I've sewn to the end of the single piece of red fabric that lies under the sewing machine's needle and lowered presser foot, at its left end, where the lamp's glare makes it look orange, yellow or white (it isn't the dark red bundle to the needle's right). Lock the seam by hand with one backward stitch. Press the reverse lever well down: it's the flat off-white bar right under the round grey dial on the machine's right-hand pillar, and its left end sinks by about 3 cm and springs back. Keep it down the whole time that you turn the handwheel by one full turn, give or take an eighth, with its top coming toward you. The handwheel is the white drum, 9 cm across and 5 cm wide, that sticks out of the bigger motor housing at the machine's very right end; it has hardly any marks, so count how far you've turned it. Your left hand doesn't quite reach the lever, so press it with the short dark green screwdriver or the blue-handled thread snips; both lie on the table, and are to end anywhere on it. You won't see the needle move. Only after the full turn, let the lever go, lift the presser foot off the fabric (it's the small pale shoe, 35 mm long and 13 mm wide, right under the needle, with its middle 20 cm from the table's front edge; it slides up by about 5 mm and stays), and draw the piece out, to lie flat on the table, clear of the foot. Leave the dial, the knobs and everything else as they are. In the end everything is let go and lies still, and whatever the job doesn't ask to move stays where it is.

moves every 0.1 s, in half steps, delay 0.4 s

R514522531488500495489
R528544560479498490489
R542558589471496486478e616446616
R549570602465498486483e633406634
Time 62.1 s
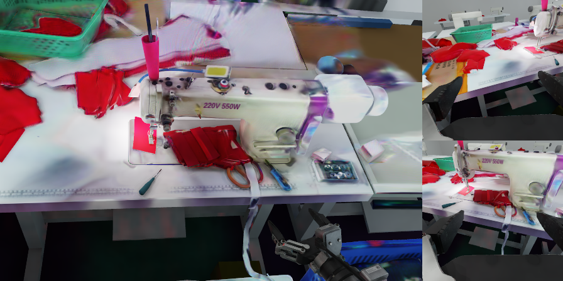C548 R570678372463527589592497539101e605689220 L409677349513526596599500486100e421690192

R555578606463498481475
R555582604461498481483
R559580604461498483475e577332662
R563580605463500481483e537366663
R562564583471502482483
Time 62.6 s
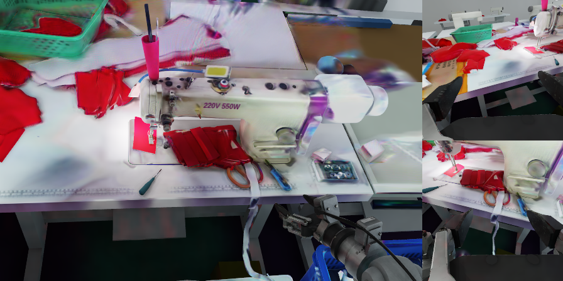C548 R577690390464550579590498543076e626677243 L409677349513526596599500486100e421690192

R543550567475500488491e492434610
R541526549485502491495e495448574
R538512531490502493500e497464542
R527500516
R510498505
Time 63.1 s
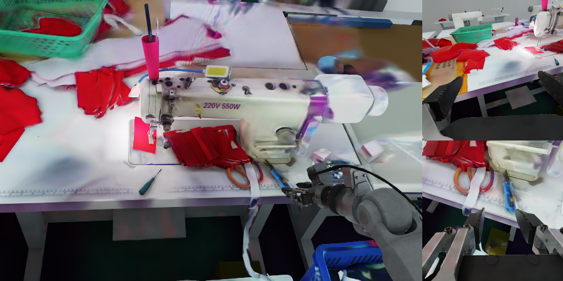C548 R585707410468573561589500546045e639650275 L409677349513526596599500486100e421690192

hold
hold
hold
hold
R490516523500502498489
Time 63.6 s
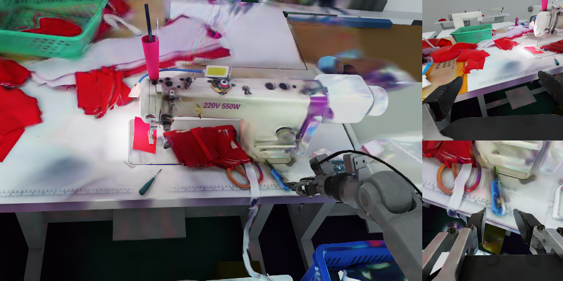C548 R590710415471577557589500546043e638644284 L409677349513526596599500486100e421690192

R481532547500502498489
R468544556500500500492 Le477476486
R476544556 Le471468482
R483536541 L502506498
R490528525
R499514514500500500468e495494514 Le481478489
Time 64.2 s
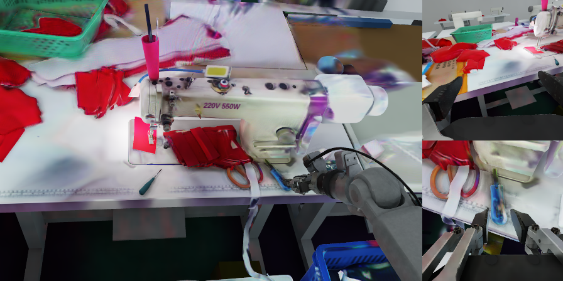C548 R587714421472577557589499545033e636647289 L408677349513526596599500486100e420690192

R498504506500500502468e500490506 Le479476488
R502500500500500500472
R502500500500500500472
R500500500500500500472
R503468484 L531502518501502492494
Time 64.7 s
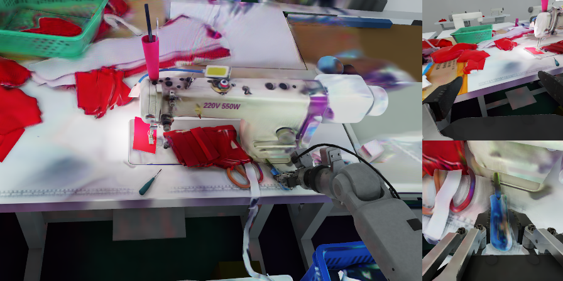C548 R583721429472577557589499545028e631652296 L409677349513526596599500486100e417686190

R508434467 L564506535499502484494
R487406453502506506490 L605504551500504476486
R458400443501510512490 L626502563500506470488e466528562
R399432453496520522490 L640502568500508466482e459528575
R361458474496532532490 L640510566498508470487
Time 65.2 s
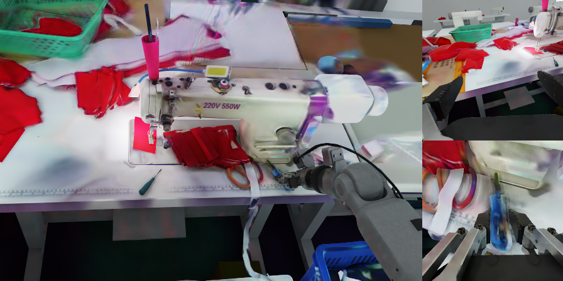C548 R585718426472577557589500545028e633650295 L412678351514527595599496487098e415686191

R333474478495532538490 L640508568500508468482
R341474479495534538490 L635508570500508466488e517556599
R345472481495536538490 L631510569498506466482e521548600
R341472481495534540490 L632514567496506468487
R343472481495534540490 L636512568498506466482
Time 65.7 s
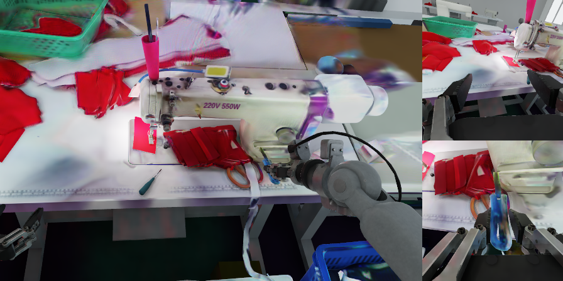C548 R567699418471572562595519523028e636641291 L442680367523523595594471484075e413697209

R345472481495536540490 L631512569498506466488
R347474481495534540490 L624516565496506470483e550526584
R353474482495532538490e391588575 L616516562496504472488e536516581
R393480486496522526490e408572552 L587516546497504482489
R421488486497514520490 L562514530499504488494
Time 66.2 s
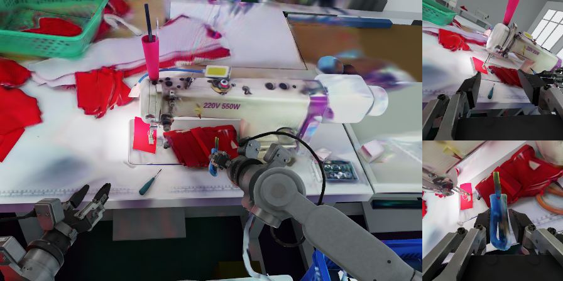C548 R530692416471564571585552488028e626652305 L474682384533515593581444480050e425710232

R472494500499510510490 L523508516498500494500e496498522
R488500499 L508508507e485496513
R502502500 L498504502
L498506502
L496506502
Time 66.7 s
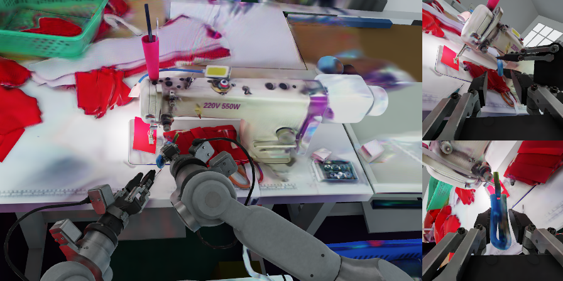C548 R504687413472559575565570469029e606667320 L496684395538509592568430478033e435714246

L496504502
hold
hold
hold
L510504531
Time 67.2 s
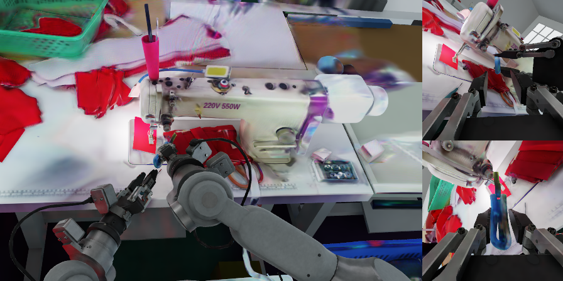C548 R503687413472559575564570469029e605668320 L497685396538509592568430479033e434714249

L522506562
L529506568e495490578
L528506562e481484575
L516506535502502502468
L507502511500502502467
L502502500500500500479
L500502500500500500489
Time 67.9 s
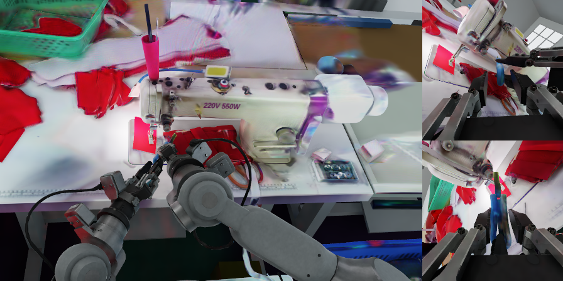C548 R503687413472559575564570469029e605668320 L500686406538509592567429479033e435713258

L500502500500500500489
L500502500500500500489
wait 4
R500500500500500500514
R500500500500500500514
R500500500500500500512
hold
L502496500
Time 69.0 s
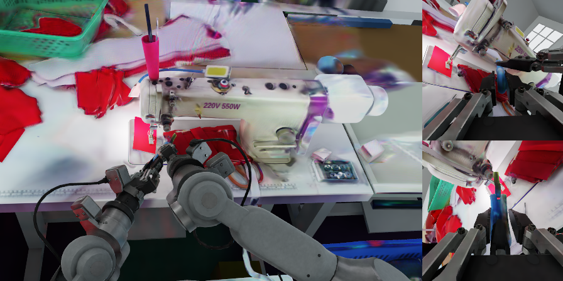C548 R503687413472559576564570469029e605668320 L502686409538509592568430478012e433712263

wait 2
R512478473
R524456444
R569440455504500496506 Le469490514
R610444476508502495506 Le461486517
R646456504513508493511
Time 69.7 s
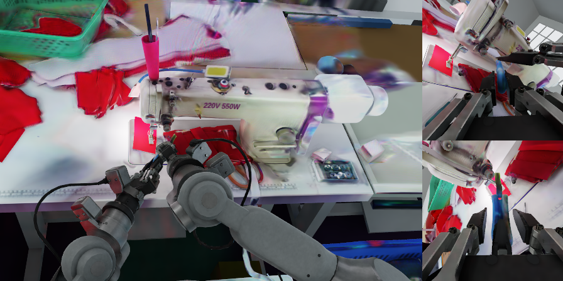C548 R504687412472560575564570468041e606667319 L502687409538509592568430479012e433712263

R653470515513508491509
R661476521513508491512 L533504508489504489490
R661476523511508491509e572444389 L565510517479508479490e515490549
R660480529509510491511e555442400 L594506527476512470490e529486568
R662480537511512493507 L606514533472514468490
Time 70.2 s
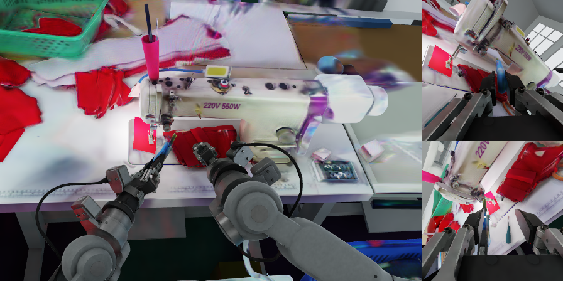C548 R528675406476556579566569471050e623657306 L502686410538509592568430478012e430711265

R665486548509512493509 L612516536470516468490
R665492554505512492506 L606518539468514470490e553476572
R664494566505514492506 L593516547468510474490e536464583
R661494571504516494500 L595516551469510478490
R657496577502516496500 L593516553471510480490
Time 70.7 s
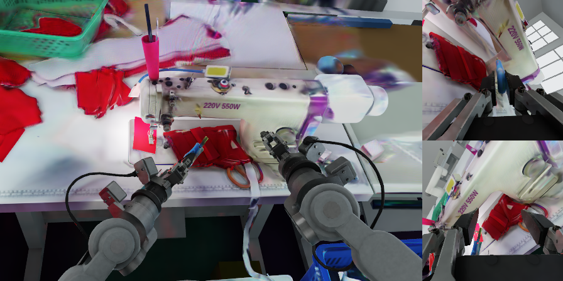C548 R567667414485548586569568474065e639642282 L523688414551516585547413488012e439709277

R657494581502516496500 L584518556471508482490e471404624
R654492585504516496505 L559536546479506490490e473414600
R655492583504516496500e477570546 L533558538486504499490
R655494583504516496505e468576560 L504580524490500501490
R659498581504518500500 L489578513498496506490
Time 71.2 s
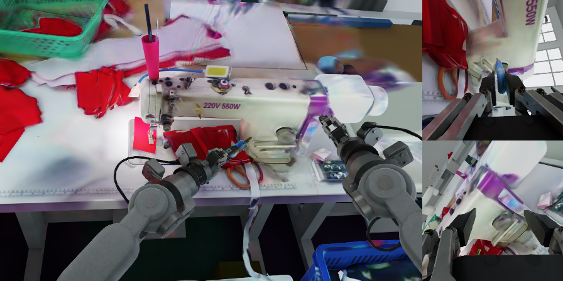C548 R604666431496546589569565469072e641637278 L551690424566522572521403510012e448699297

R653496577504516500500 L486572505498496504490e486492505
R647492574504516498500 L488572503496498504490e485490507
R613498554500512500500 L479566507493498510490
R578502536500508502500 L476550506493496510490
R543498515 L477532506496496506490
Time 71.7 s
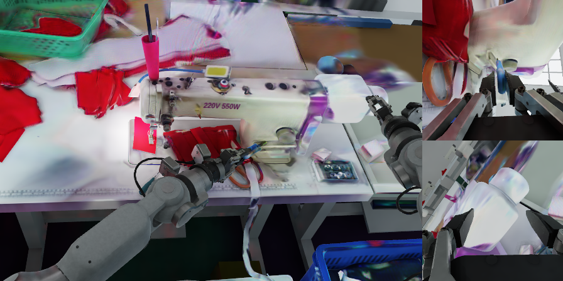C548 R639664452507542590569564465077e634650291 L560699429569522568515402516012e446688309

R518506503 L480530505496496506490e485490507
R502504500 L480530505496496506490e485490507
L480530505496498506490
L480530505496498506490
L480530505496498506490
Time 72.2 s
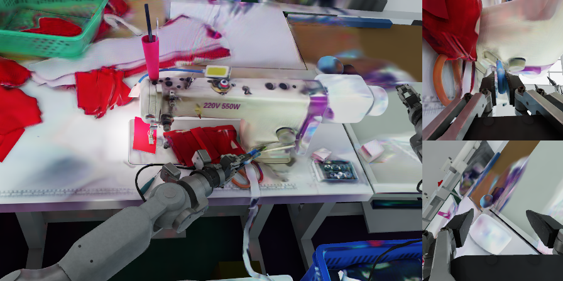C548 R659663462514540590566564461077e627652304 L560704429569523568516403516012e445687310

L484524505496498504490
L484522505496498504490
L486522503
L488522503
L488520503
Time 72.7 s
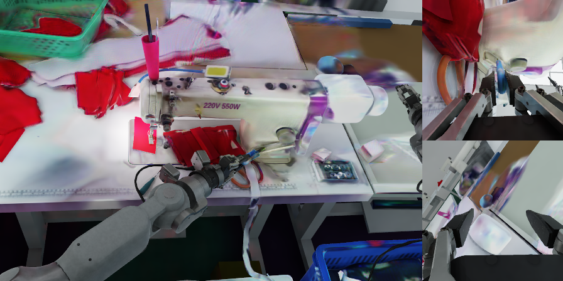C548 R659663462514541590566564461077e627652305 L559705429569523568516403517012e444686310

L488520503
R488518529 L490520503
R476534560 L490520503
R464548582 L490520501
R476546583 L490520501e485484511
R497554544 L490520501e483480515
R512560505 L490520501
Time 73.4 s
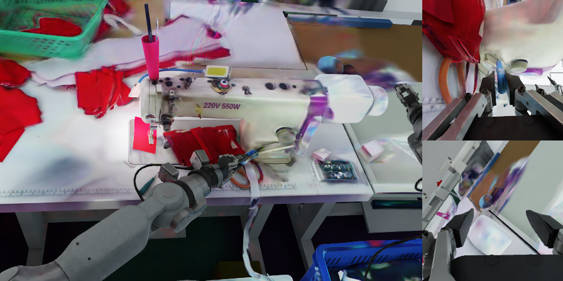C548 R658665466514541590567563461077e625652308 L559705430569524568516403517012e444686311

R521550479 L490520501
R516546471 L490520501
R517540459492502497500 L490520501
R518534449490502497500 L490520501e487484511
R518532445490502497500 L490520501e485480513
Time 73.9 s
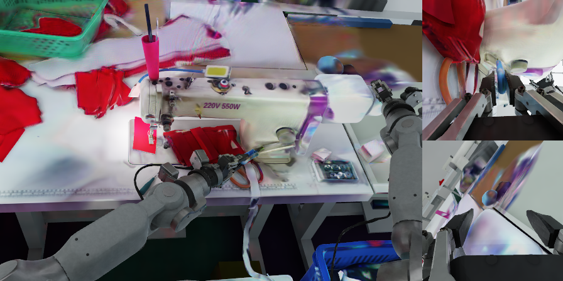C548 R652674479513538591566565463078e614652321 L559705430569524568516403517012e442683313

R516532447490502497500 L490520501
R516536447490502497500 L490520501
R514538445492502497500 L490520501
R511514461492502497500 L490520501
R506484478492500497500 L490520501e489486509
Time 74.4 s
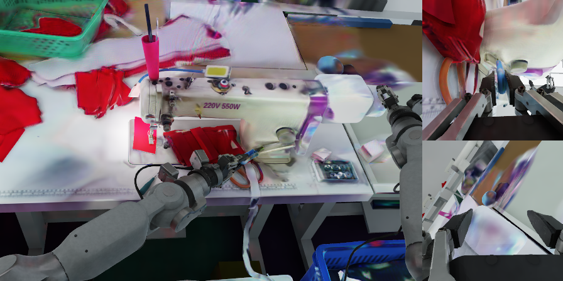C548 R653673471513537592566566464080e620655312 L559705430569524568516403517012e441681314

R494468524 L490520501e489482511
R490456559 L490520499
R487492577 L490520499
R494524580 L490520499
R505554540 L490520499
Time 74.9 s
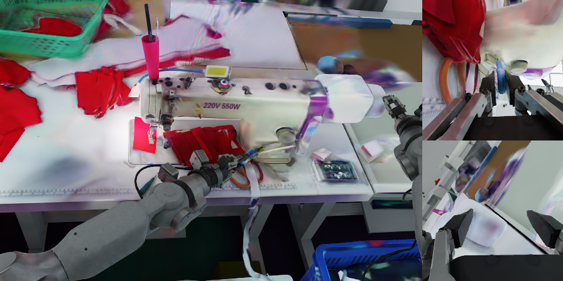C548 R656672464514541590566563460079e625655306 L559705430569524568516403517012e440680315

R512562505 L490520499
R519550481 L490520499e494488506
R516548471 L490520499e493488508
R517540457492502497500 L492520499
R518538447490502497500 L492520499
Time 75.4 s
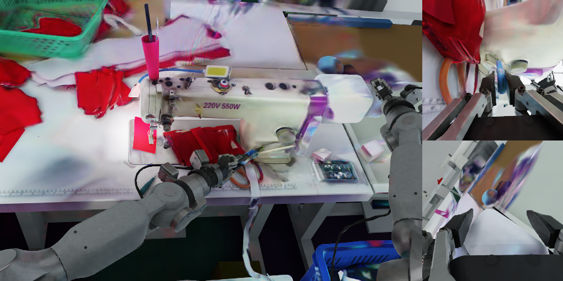C548 R651674479513540591567564462079e613651321 L559705430569524568516403517012e440679316

R518538443488502497500 L490520499
R516540445488502495500 L490520499
R516542445490502495500 L492520499
R514546443490500497500 L492520499
R511522459490500497500e516510469 L490520499
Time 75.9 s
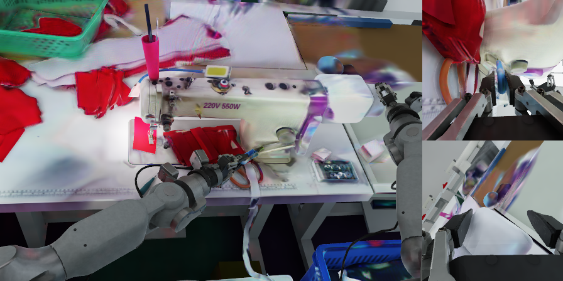C548 R653672473513536592565567465080e619655314 L559706430569524568516403517012e439678316

R506492478490502497500e505502490 L490520499
R492474524 L492520499
R486462561 L492520499
R487492577 L490520499
R495522578 L490520499
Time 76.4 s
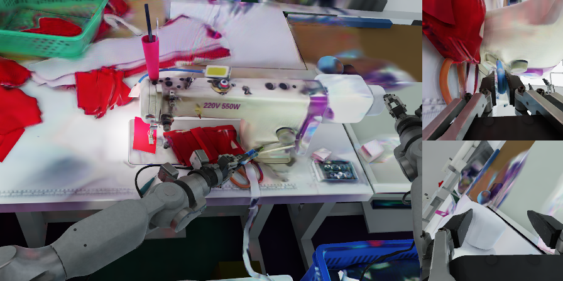C548 R656673463515540591566564461080e625656306 L559706430569524568516403517012e439678316

R505554540 L492520499
R512562505 L492520499
R519550481 L490520499
R516550471 L490520499
R517544457492500497500 L492520499
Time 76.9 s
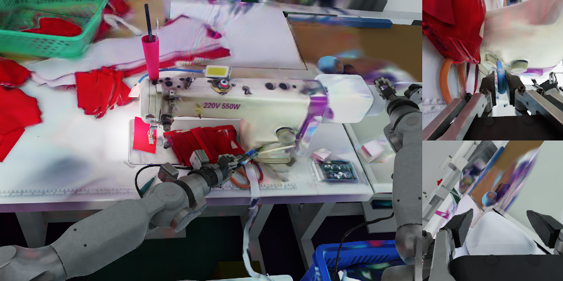C548 R652672478514540591567564462079e615653320 L559706430569524568516403517012e439678316

R518538449490502497500 L492520499
R518538445488502497500 L490520499
R518536445490502497500 L490520499
R516538445490502497500 L492520499
R516540443490502497500 L492520499
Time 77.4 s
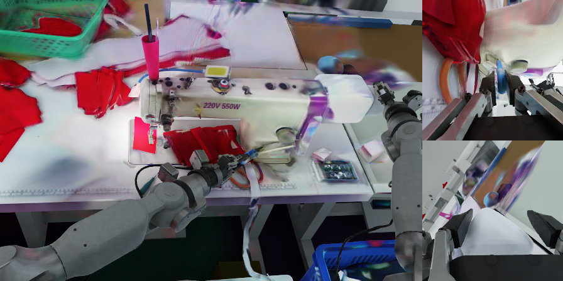C548 R652673475513536592566566465080e616655317 L559706430569524568517403517012e439678316

R513514461490500497500 L492520499
R508486478492500497500 L490520499
R503484492 L490520499
R498486500 L492520499
R500496500 L492520499
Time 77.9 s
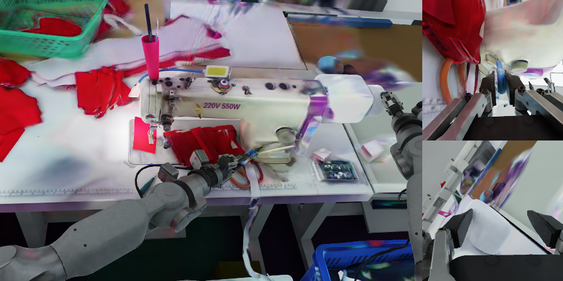C548 R655673465513538591566565463080e624658306 L559706430569524568517403517012e439678316

L492520499
L490520499
L492520499
L492520499
L492520499
R498484530 L490520499
R492472560 L490520499
R487494577 L492520499
R492526580 L492520499
R503558542 L492520499
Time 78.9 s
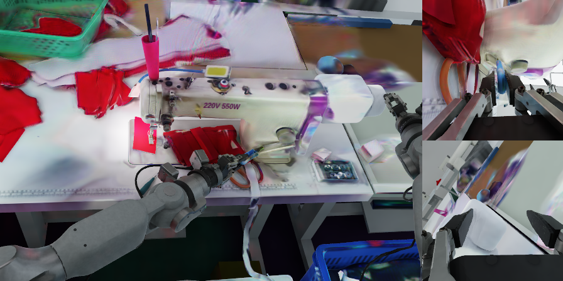C548 R656671464514541590567563461079e624656306 L559706430569524568517403517012e439678316

R508566507 L490520501
R519554481 L490520501
R510546473 L492520499
R511540459492502497500 L492520499
R513536451490502495500 L492520499
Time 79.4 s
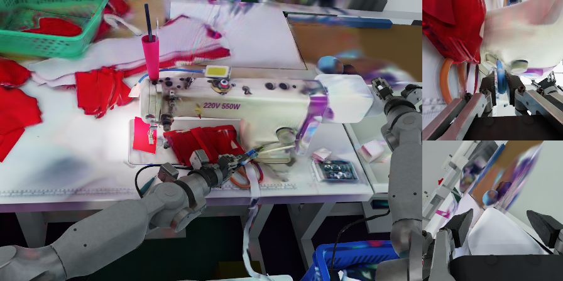C548 R652673479513540591566565462079e613652321 L559706430569524568517403517012e439678316

R514536449490500495500 L492520499
R512536449490500497500 L490520499
R512540447490502497500 L490520499
R512544445490502497500 L492520499
R509518463490500497500 L492520499
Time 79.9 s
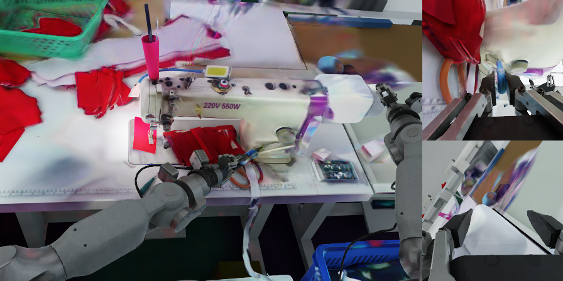C548 R653672473513537592566566464080e618656314 L559706430569524568517403517012e439678316

R506490478490500497500 L492520499
R496474524 L492520499
R490462559 L492520499
R484496579 L490520499
R492528580 L492520499
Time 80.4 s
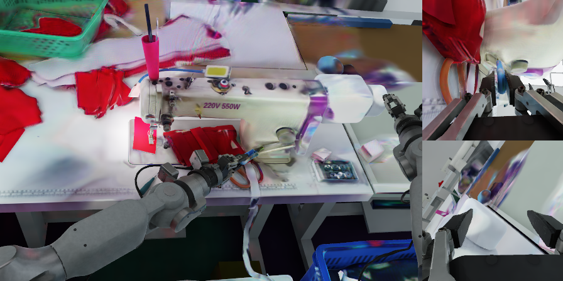C548 R656673463514540590566564461080e624657306 L559706430569524568517403517012e439678316

R501558542 L492520499
R510566505 L492520499
R519552481 L492518499
R516552471 L492520499
R517546457492502497500 L492520499
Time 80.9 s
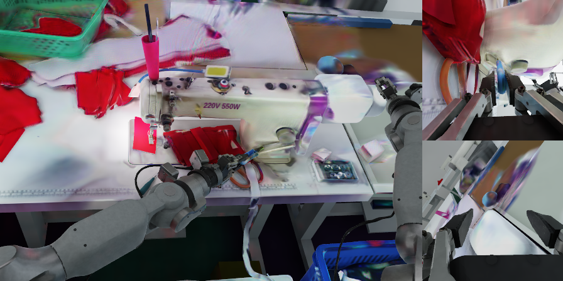C548 R652671478513540591567564462079e614653320 L559706430569524568517403517012e439678316

R518542449490502495500 L492520499
R518540445488502495500 L492518499
R516540447488502495500 L492518499
R516542445490502495500 L492520499
R516546443490502497500 L492520499
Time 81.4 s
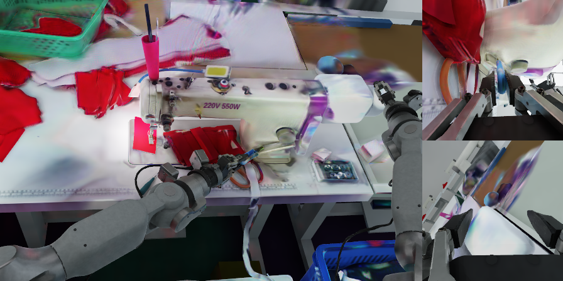C548 R652672475513536592565567465080e616655317 L559706430569524568517403517012e439678316

R513522459490500497500 L492520499
R510494479490500497500 L492518499
R513472487494502498500 L492520499
R513450491 L492520499
R516452497 L492518499
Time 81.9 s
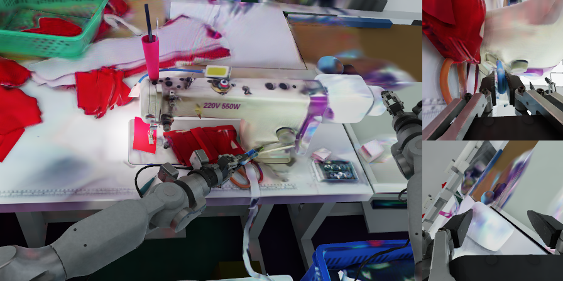C548 R655672465513538592566566463080e624658305 L559706430569524568517403517012e439678316

R516458503 L492518499
R510480505 L492520499
R504496502 L492520499
R498506500 L492518499
R498504500 L492518499
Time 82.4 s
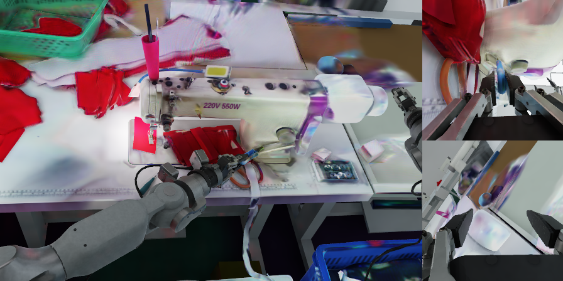C548 R658664462514541590566564461079e626655304 L559706430569524568517403517012e439678316

R498504500 L492520499
R500506500 L492520499
R500504500 L492518499
L492518499
L492520499
L492520499
R497502490 L492492499
R496500478500498498500 L492464499
R495494464502496496507 L475444484504500506490
R493490457502496496507 L458432471511502511490
R489492455500494494509 L431466451525510522490
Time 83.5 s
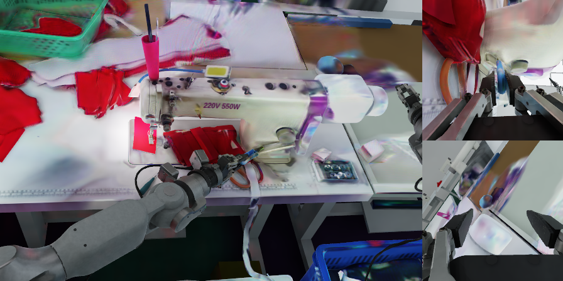C548 R659663462515541590566564461079e627654304 L559706430569524568517403517012e438677316

R487492457500494494506 L418490438536516531490
R489492457502494496507 L423518451541520539490
R487494457502494496505 L442520468545524539490e433478479
R489496455500496494506 L451524483545524539490e453480485
R487496455500496494500 L449532490543522539490
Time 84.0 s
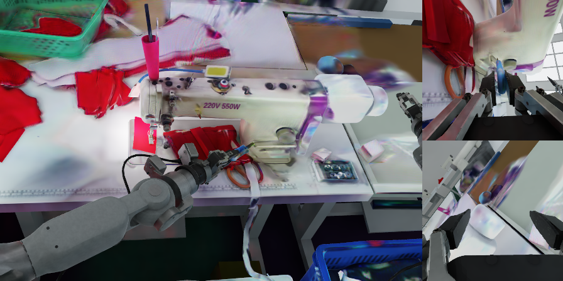C548 R658663452513540591569562463087e633652293 L547697423568526569530405506012e425672316

R485496459500494496506 L450532495545522541490
R489498463500494496500 L444530498545520541490
R492498473 L448540498538516533490
R493500481 L454548499528514524490e485502489
R493502491 L468548500515508513490e495516488
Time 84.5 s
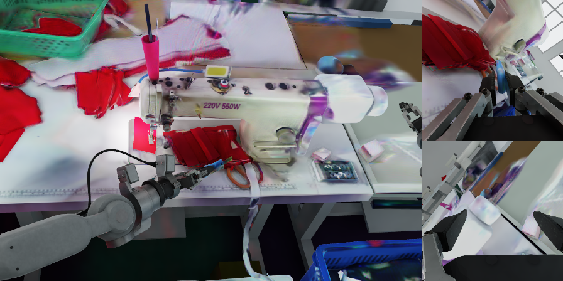C548 R656661441511538592573560466095e639643280 L534704416573524564558429461012e409667311

R496500498 L476542504
L492518501500498498529
L500502500500500498529
L500498500500500500524
L500494500500500500508
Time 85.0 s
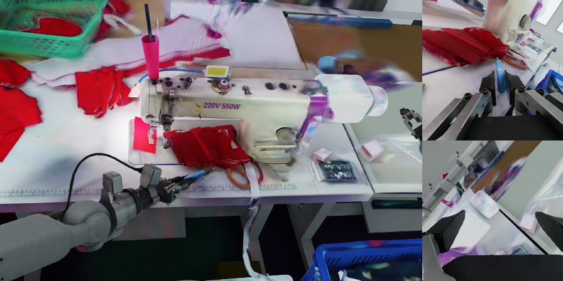C548 R654661436510538592574559468098e642634274 L524715415575525561565456438012e405665309

L500492500
L502490500
L500492502
L500496500
L479474486500498500500
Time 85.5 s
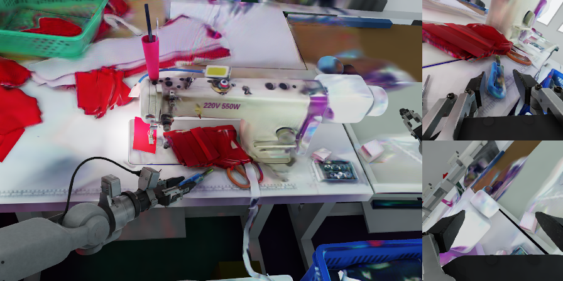C548 R654661436510538592574559468098e642634274 L523717415574526562566456439040e405666309

L458450471502496502500
L434452493507466521495
L437466514508444533495
L478474496507464521500e502508498
L477486510506462523494e531524514
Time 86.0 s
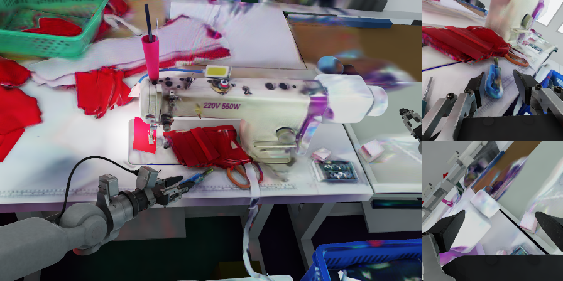C548 R654661436510538592574559468098e642634274 L520714414574526563567456439040e403664308

L443504540504438534495
L464508560502440532492
L474520580500446528494
L464528584498454522494e615532540
L473522568499466516500e597530523
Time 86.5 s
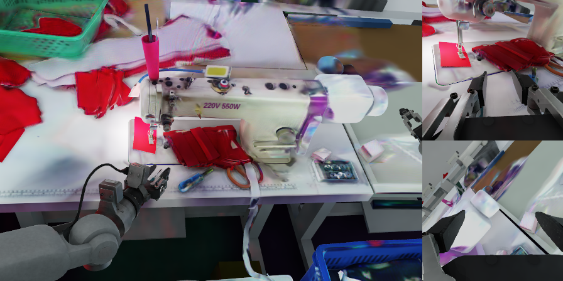C548 R654661436510538592574559468098e642634274 L502709419532535588594480474034e402663307

L477520537498480506500
L489510513498494502500
L492504503
L496502502
hold
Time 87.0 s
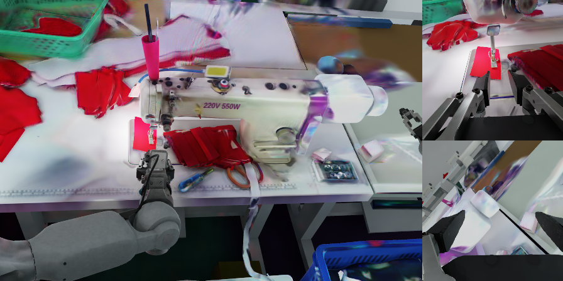C548 R654661436510538592574559468098e642634274 L496713435489538592599500512026e427669319

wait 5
L496504522
L495510542
L488510555
L488508561
L487512543
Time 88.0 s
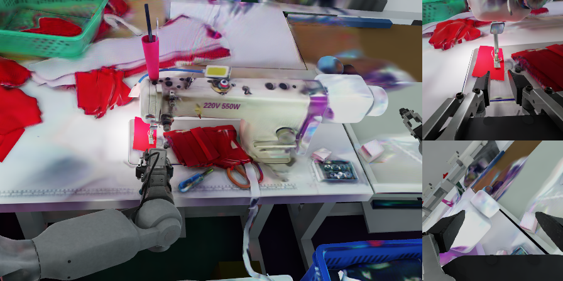C548 R654661436510538592574559468098e642634274 L495714437488538592599500513025e429669319

L490516523e518514497
L497522508e513518493
L500528498
L500514498
L502506498
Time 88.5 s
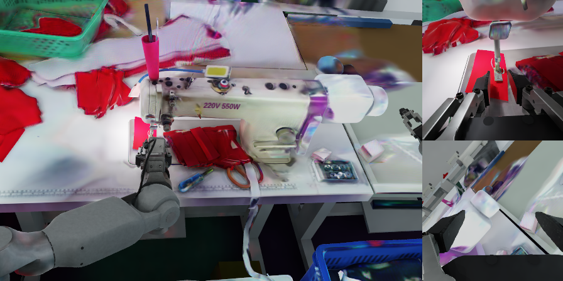C548 R654661436510538592574559468098e642634274 L493717448488538592599500513025e434669321

L502504498500500500475
L502504498500500500475
L500506498500500500484
L500504498500500500488
L500504498500500500488
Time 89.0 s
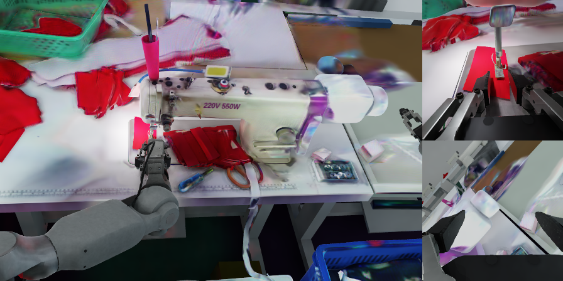C548 R654661436510538592574559468098e642634274 L493720449488538592599500513021e436671320

L500504498498500500488
L500496500
L500488500
L500480502
L500476502
L500480502
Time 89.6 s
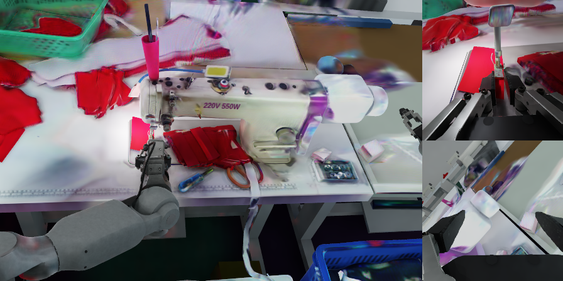C548 R654661436510538592574559468098e642634274 L493720449488538592599500513013e436671320

L500484502
L500486502
L500486502
L500486502
L500486502
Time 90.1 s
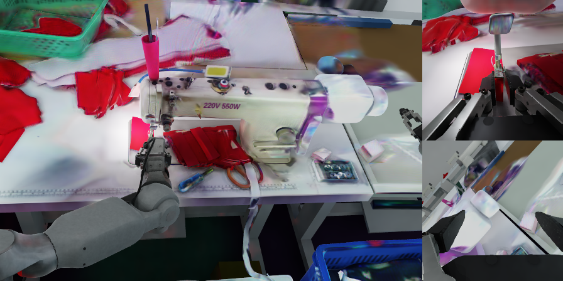C548 R654661436510538592574559468098e642634274 L493719449488539591599500513013e436670320

L500486502
L500486502
L500486502
L500486502
L500486502
L500486502
L500486502
L500486502
L500486502
L500486502502500500514
L500486502502500500513
L502486502504500500511
L502488504
L502492502
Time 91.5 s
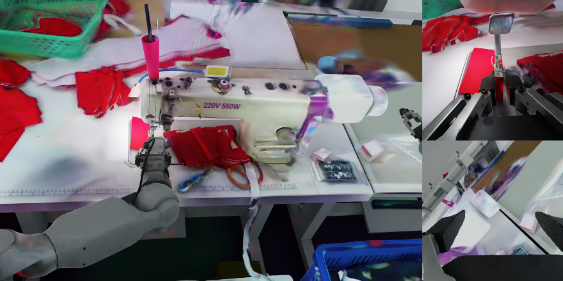C548 R654661436510538592574559468098e642634274 L493719449488539591599500513013e435670320

L502494502
hold
L501500480
L501500458
L480506465
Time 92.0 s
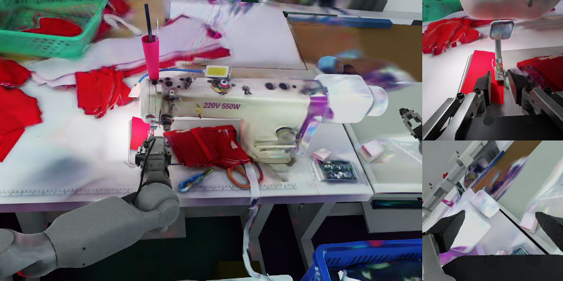C548 R654661436510538592574559468098e642634274 L493717449488538592599500513024e435670320

L459506481
L449508510
L462510529
L478518525
L485522513e510516495
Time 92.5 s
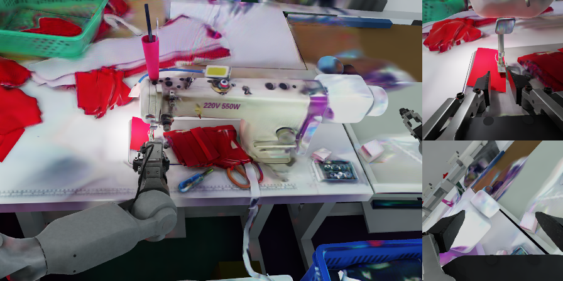C548 R654661436510538592574559468098e642634274 L490717443488538592599500513024e431670319

L478518494e489518485
L459514481
L442506476
L446506472
L456508475
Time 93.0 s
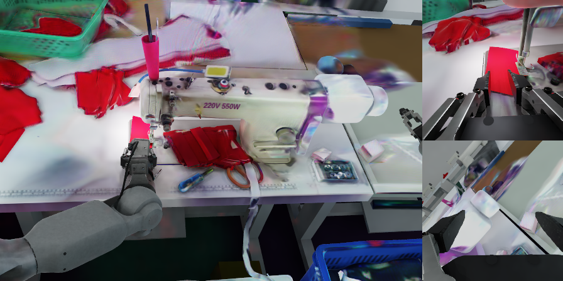C548 R654661436510538592574559468098e642634274 L484720447488537592599500513024e427671317

L459506477
L477476480
L493446483e471494486
L506426464498508498524e456492477
L504430438498512496524
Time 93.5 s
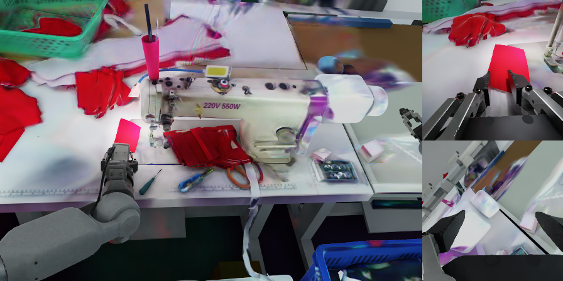C548 R654661436510538592574559468098e642634274 L471720442488537592599500513024e415671312

L499440424496514498537
L510440420496516498525
L508442436498514498528
L506452448500510498517
L504472472500506500510e481502479
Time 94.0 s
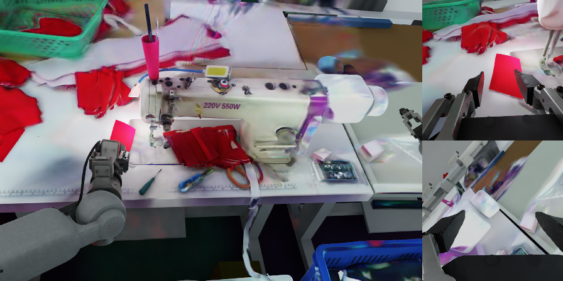C548 R654661436510538592574559468098e642634274 L468708432492540591600501508048e404668306

L503490490e495510490
hold
hold
hold
hold
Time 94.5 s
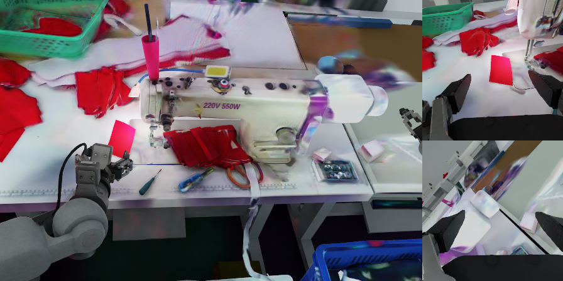C548 R654661436510538592574559468098e642634274 L469698420500541591600501500080e394664299

hold
hold
hold
hold
hold
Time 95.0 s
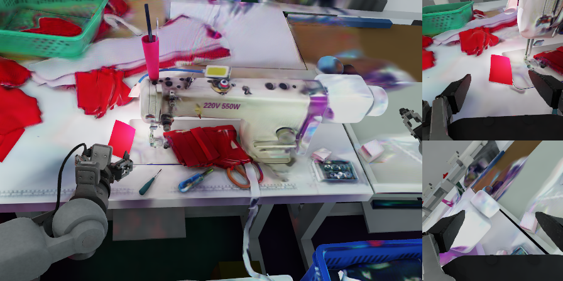C548 R654661436510538592574559468098e642634274 L469698420500542591600500499080e394665299

hold
hold
hold
hold
hold
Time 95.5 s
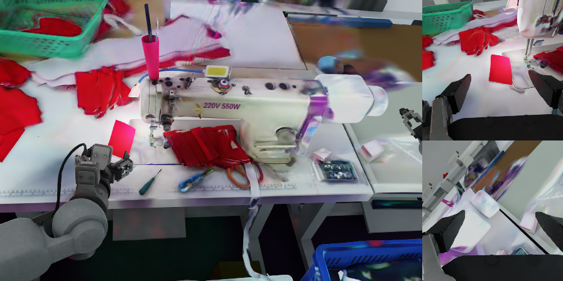C548 R654661436510538592574559468098e642634274 L469698420500542591600500499080e394665299

hold
hold
hold
hold
hold
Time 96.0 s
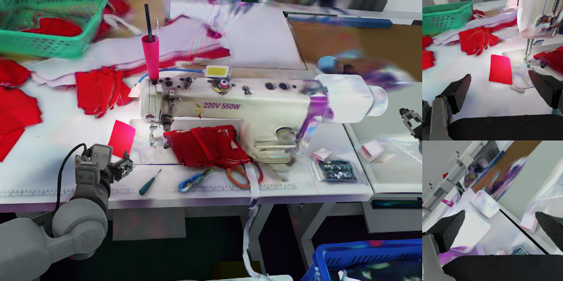C548 R654661436510538592574559468098e642634274 L469698420500542591600500499080e394665299

done
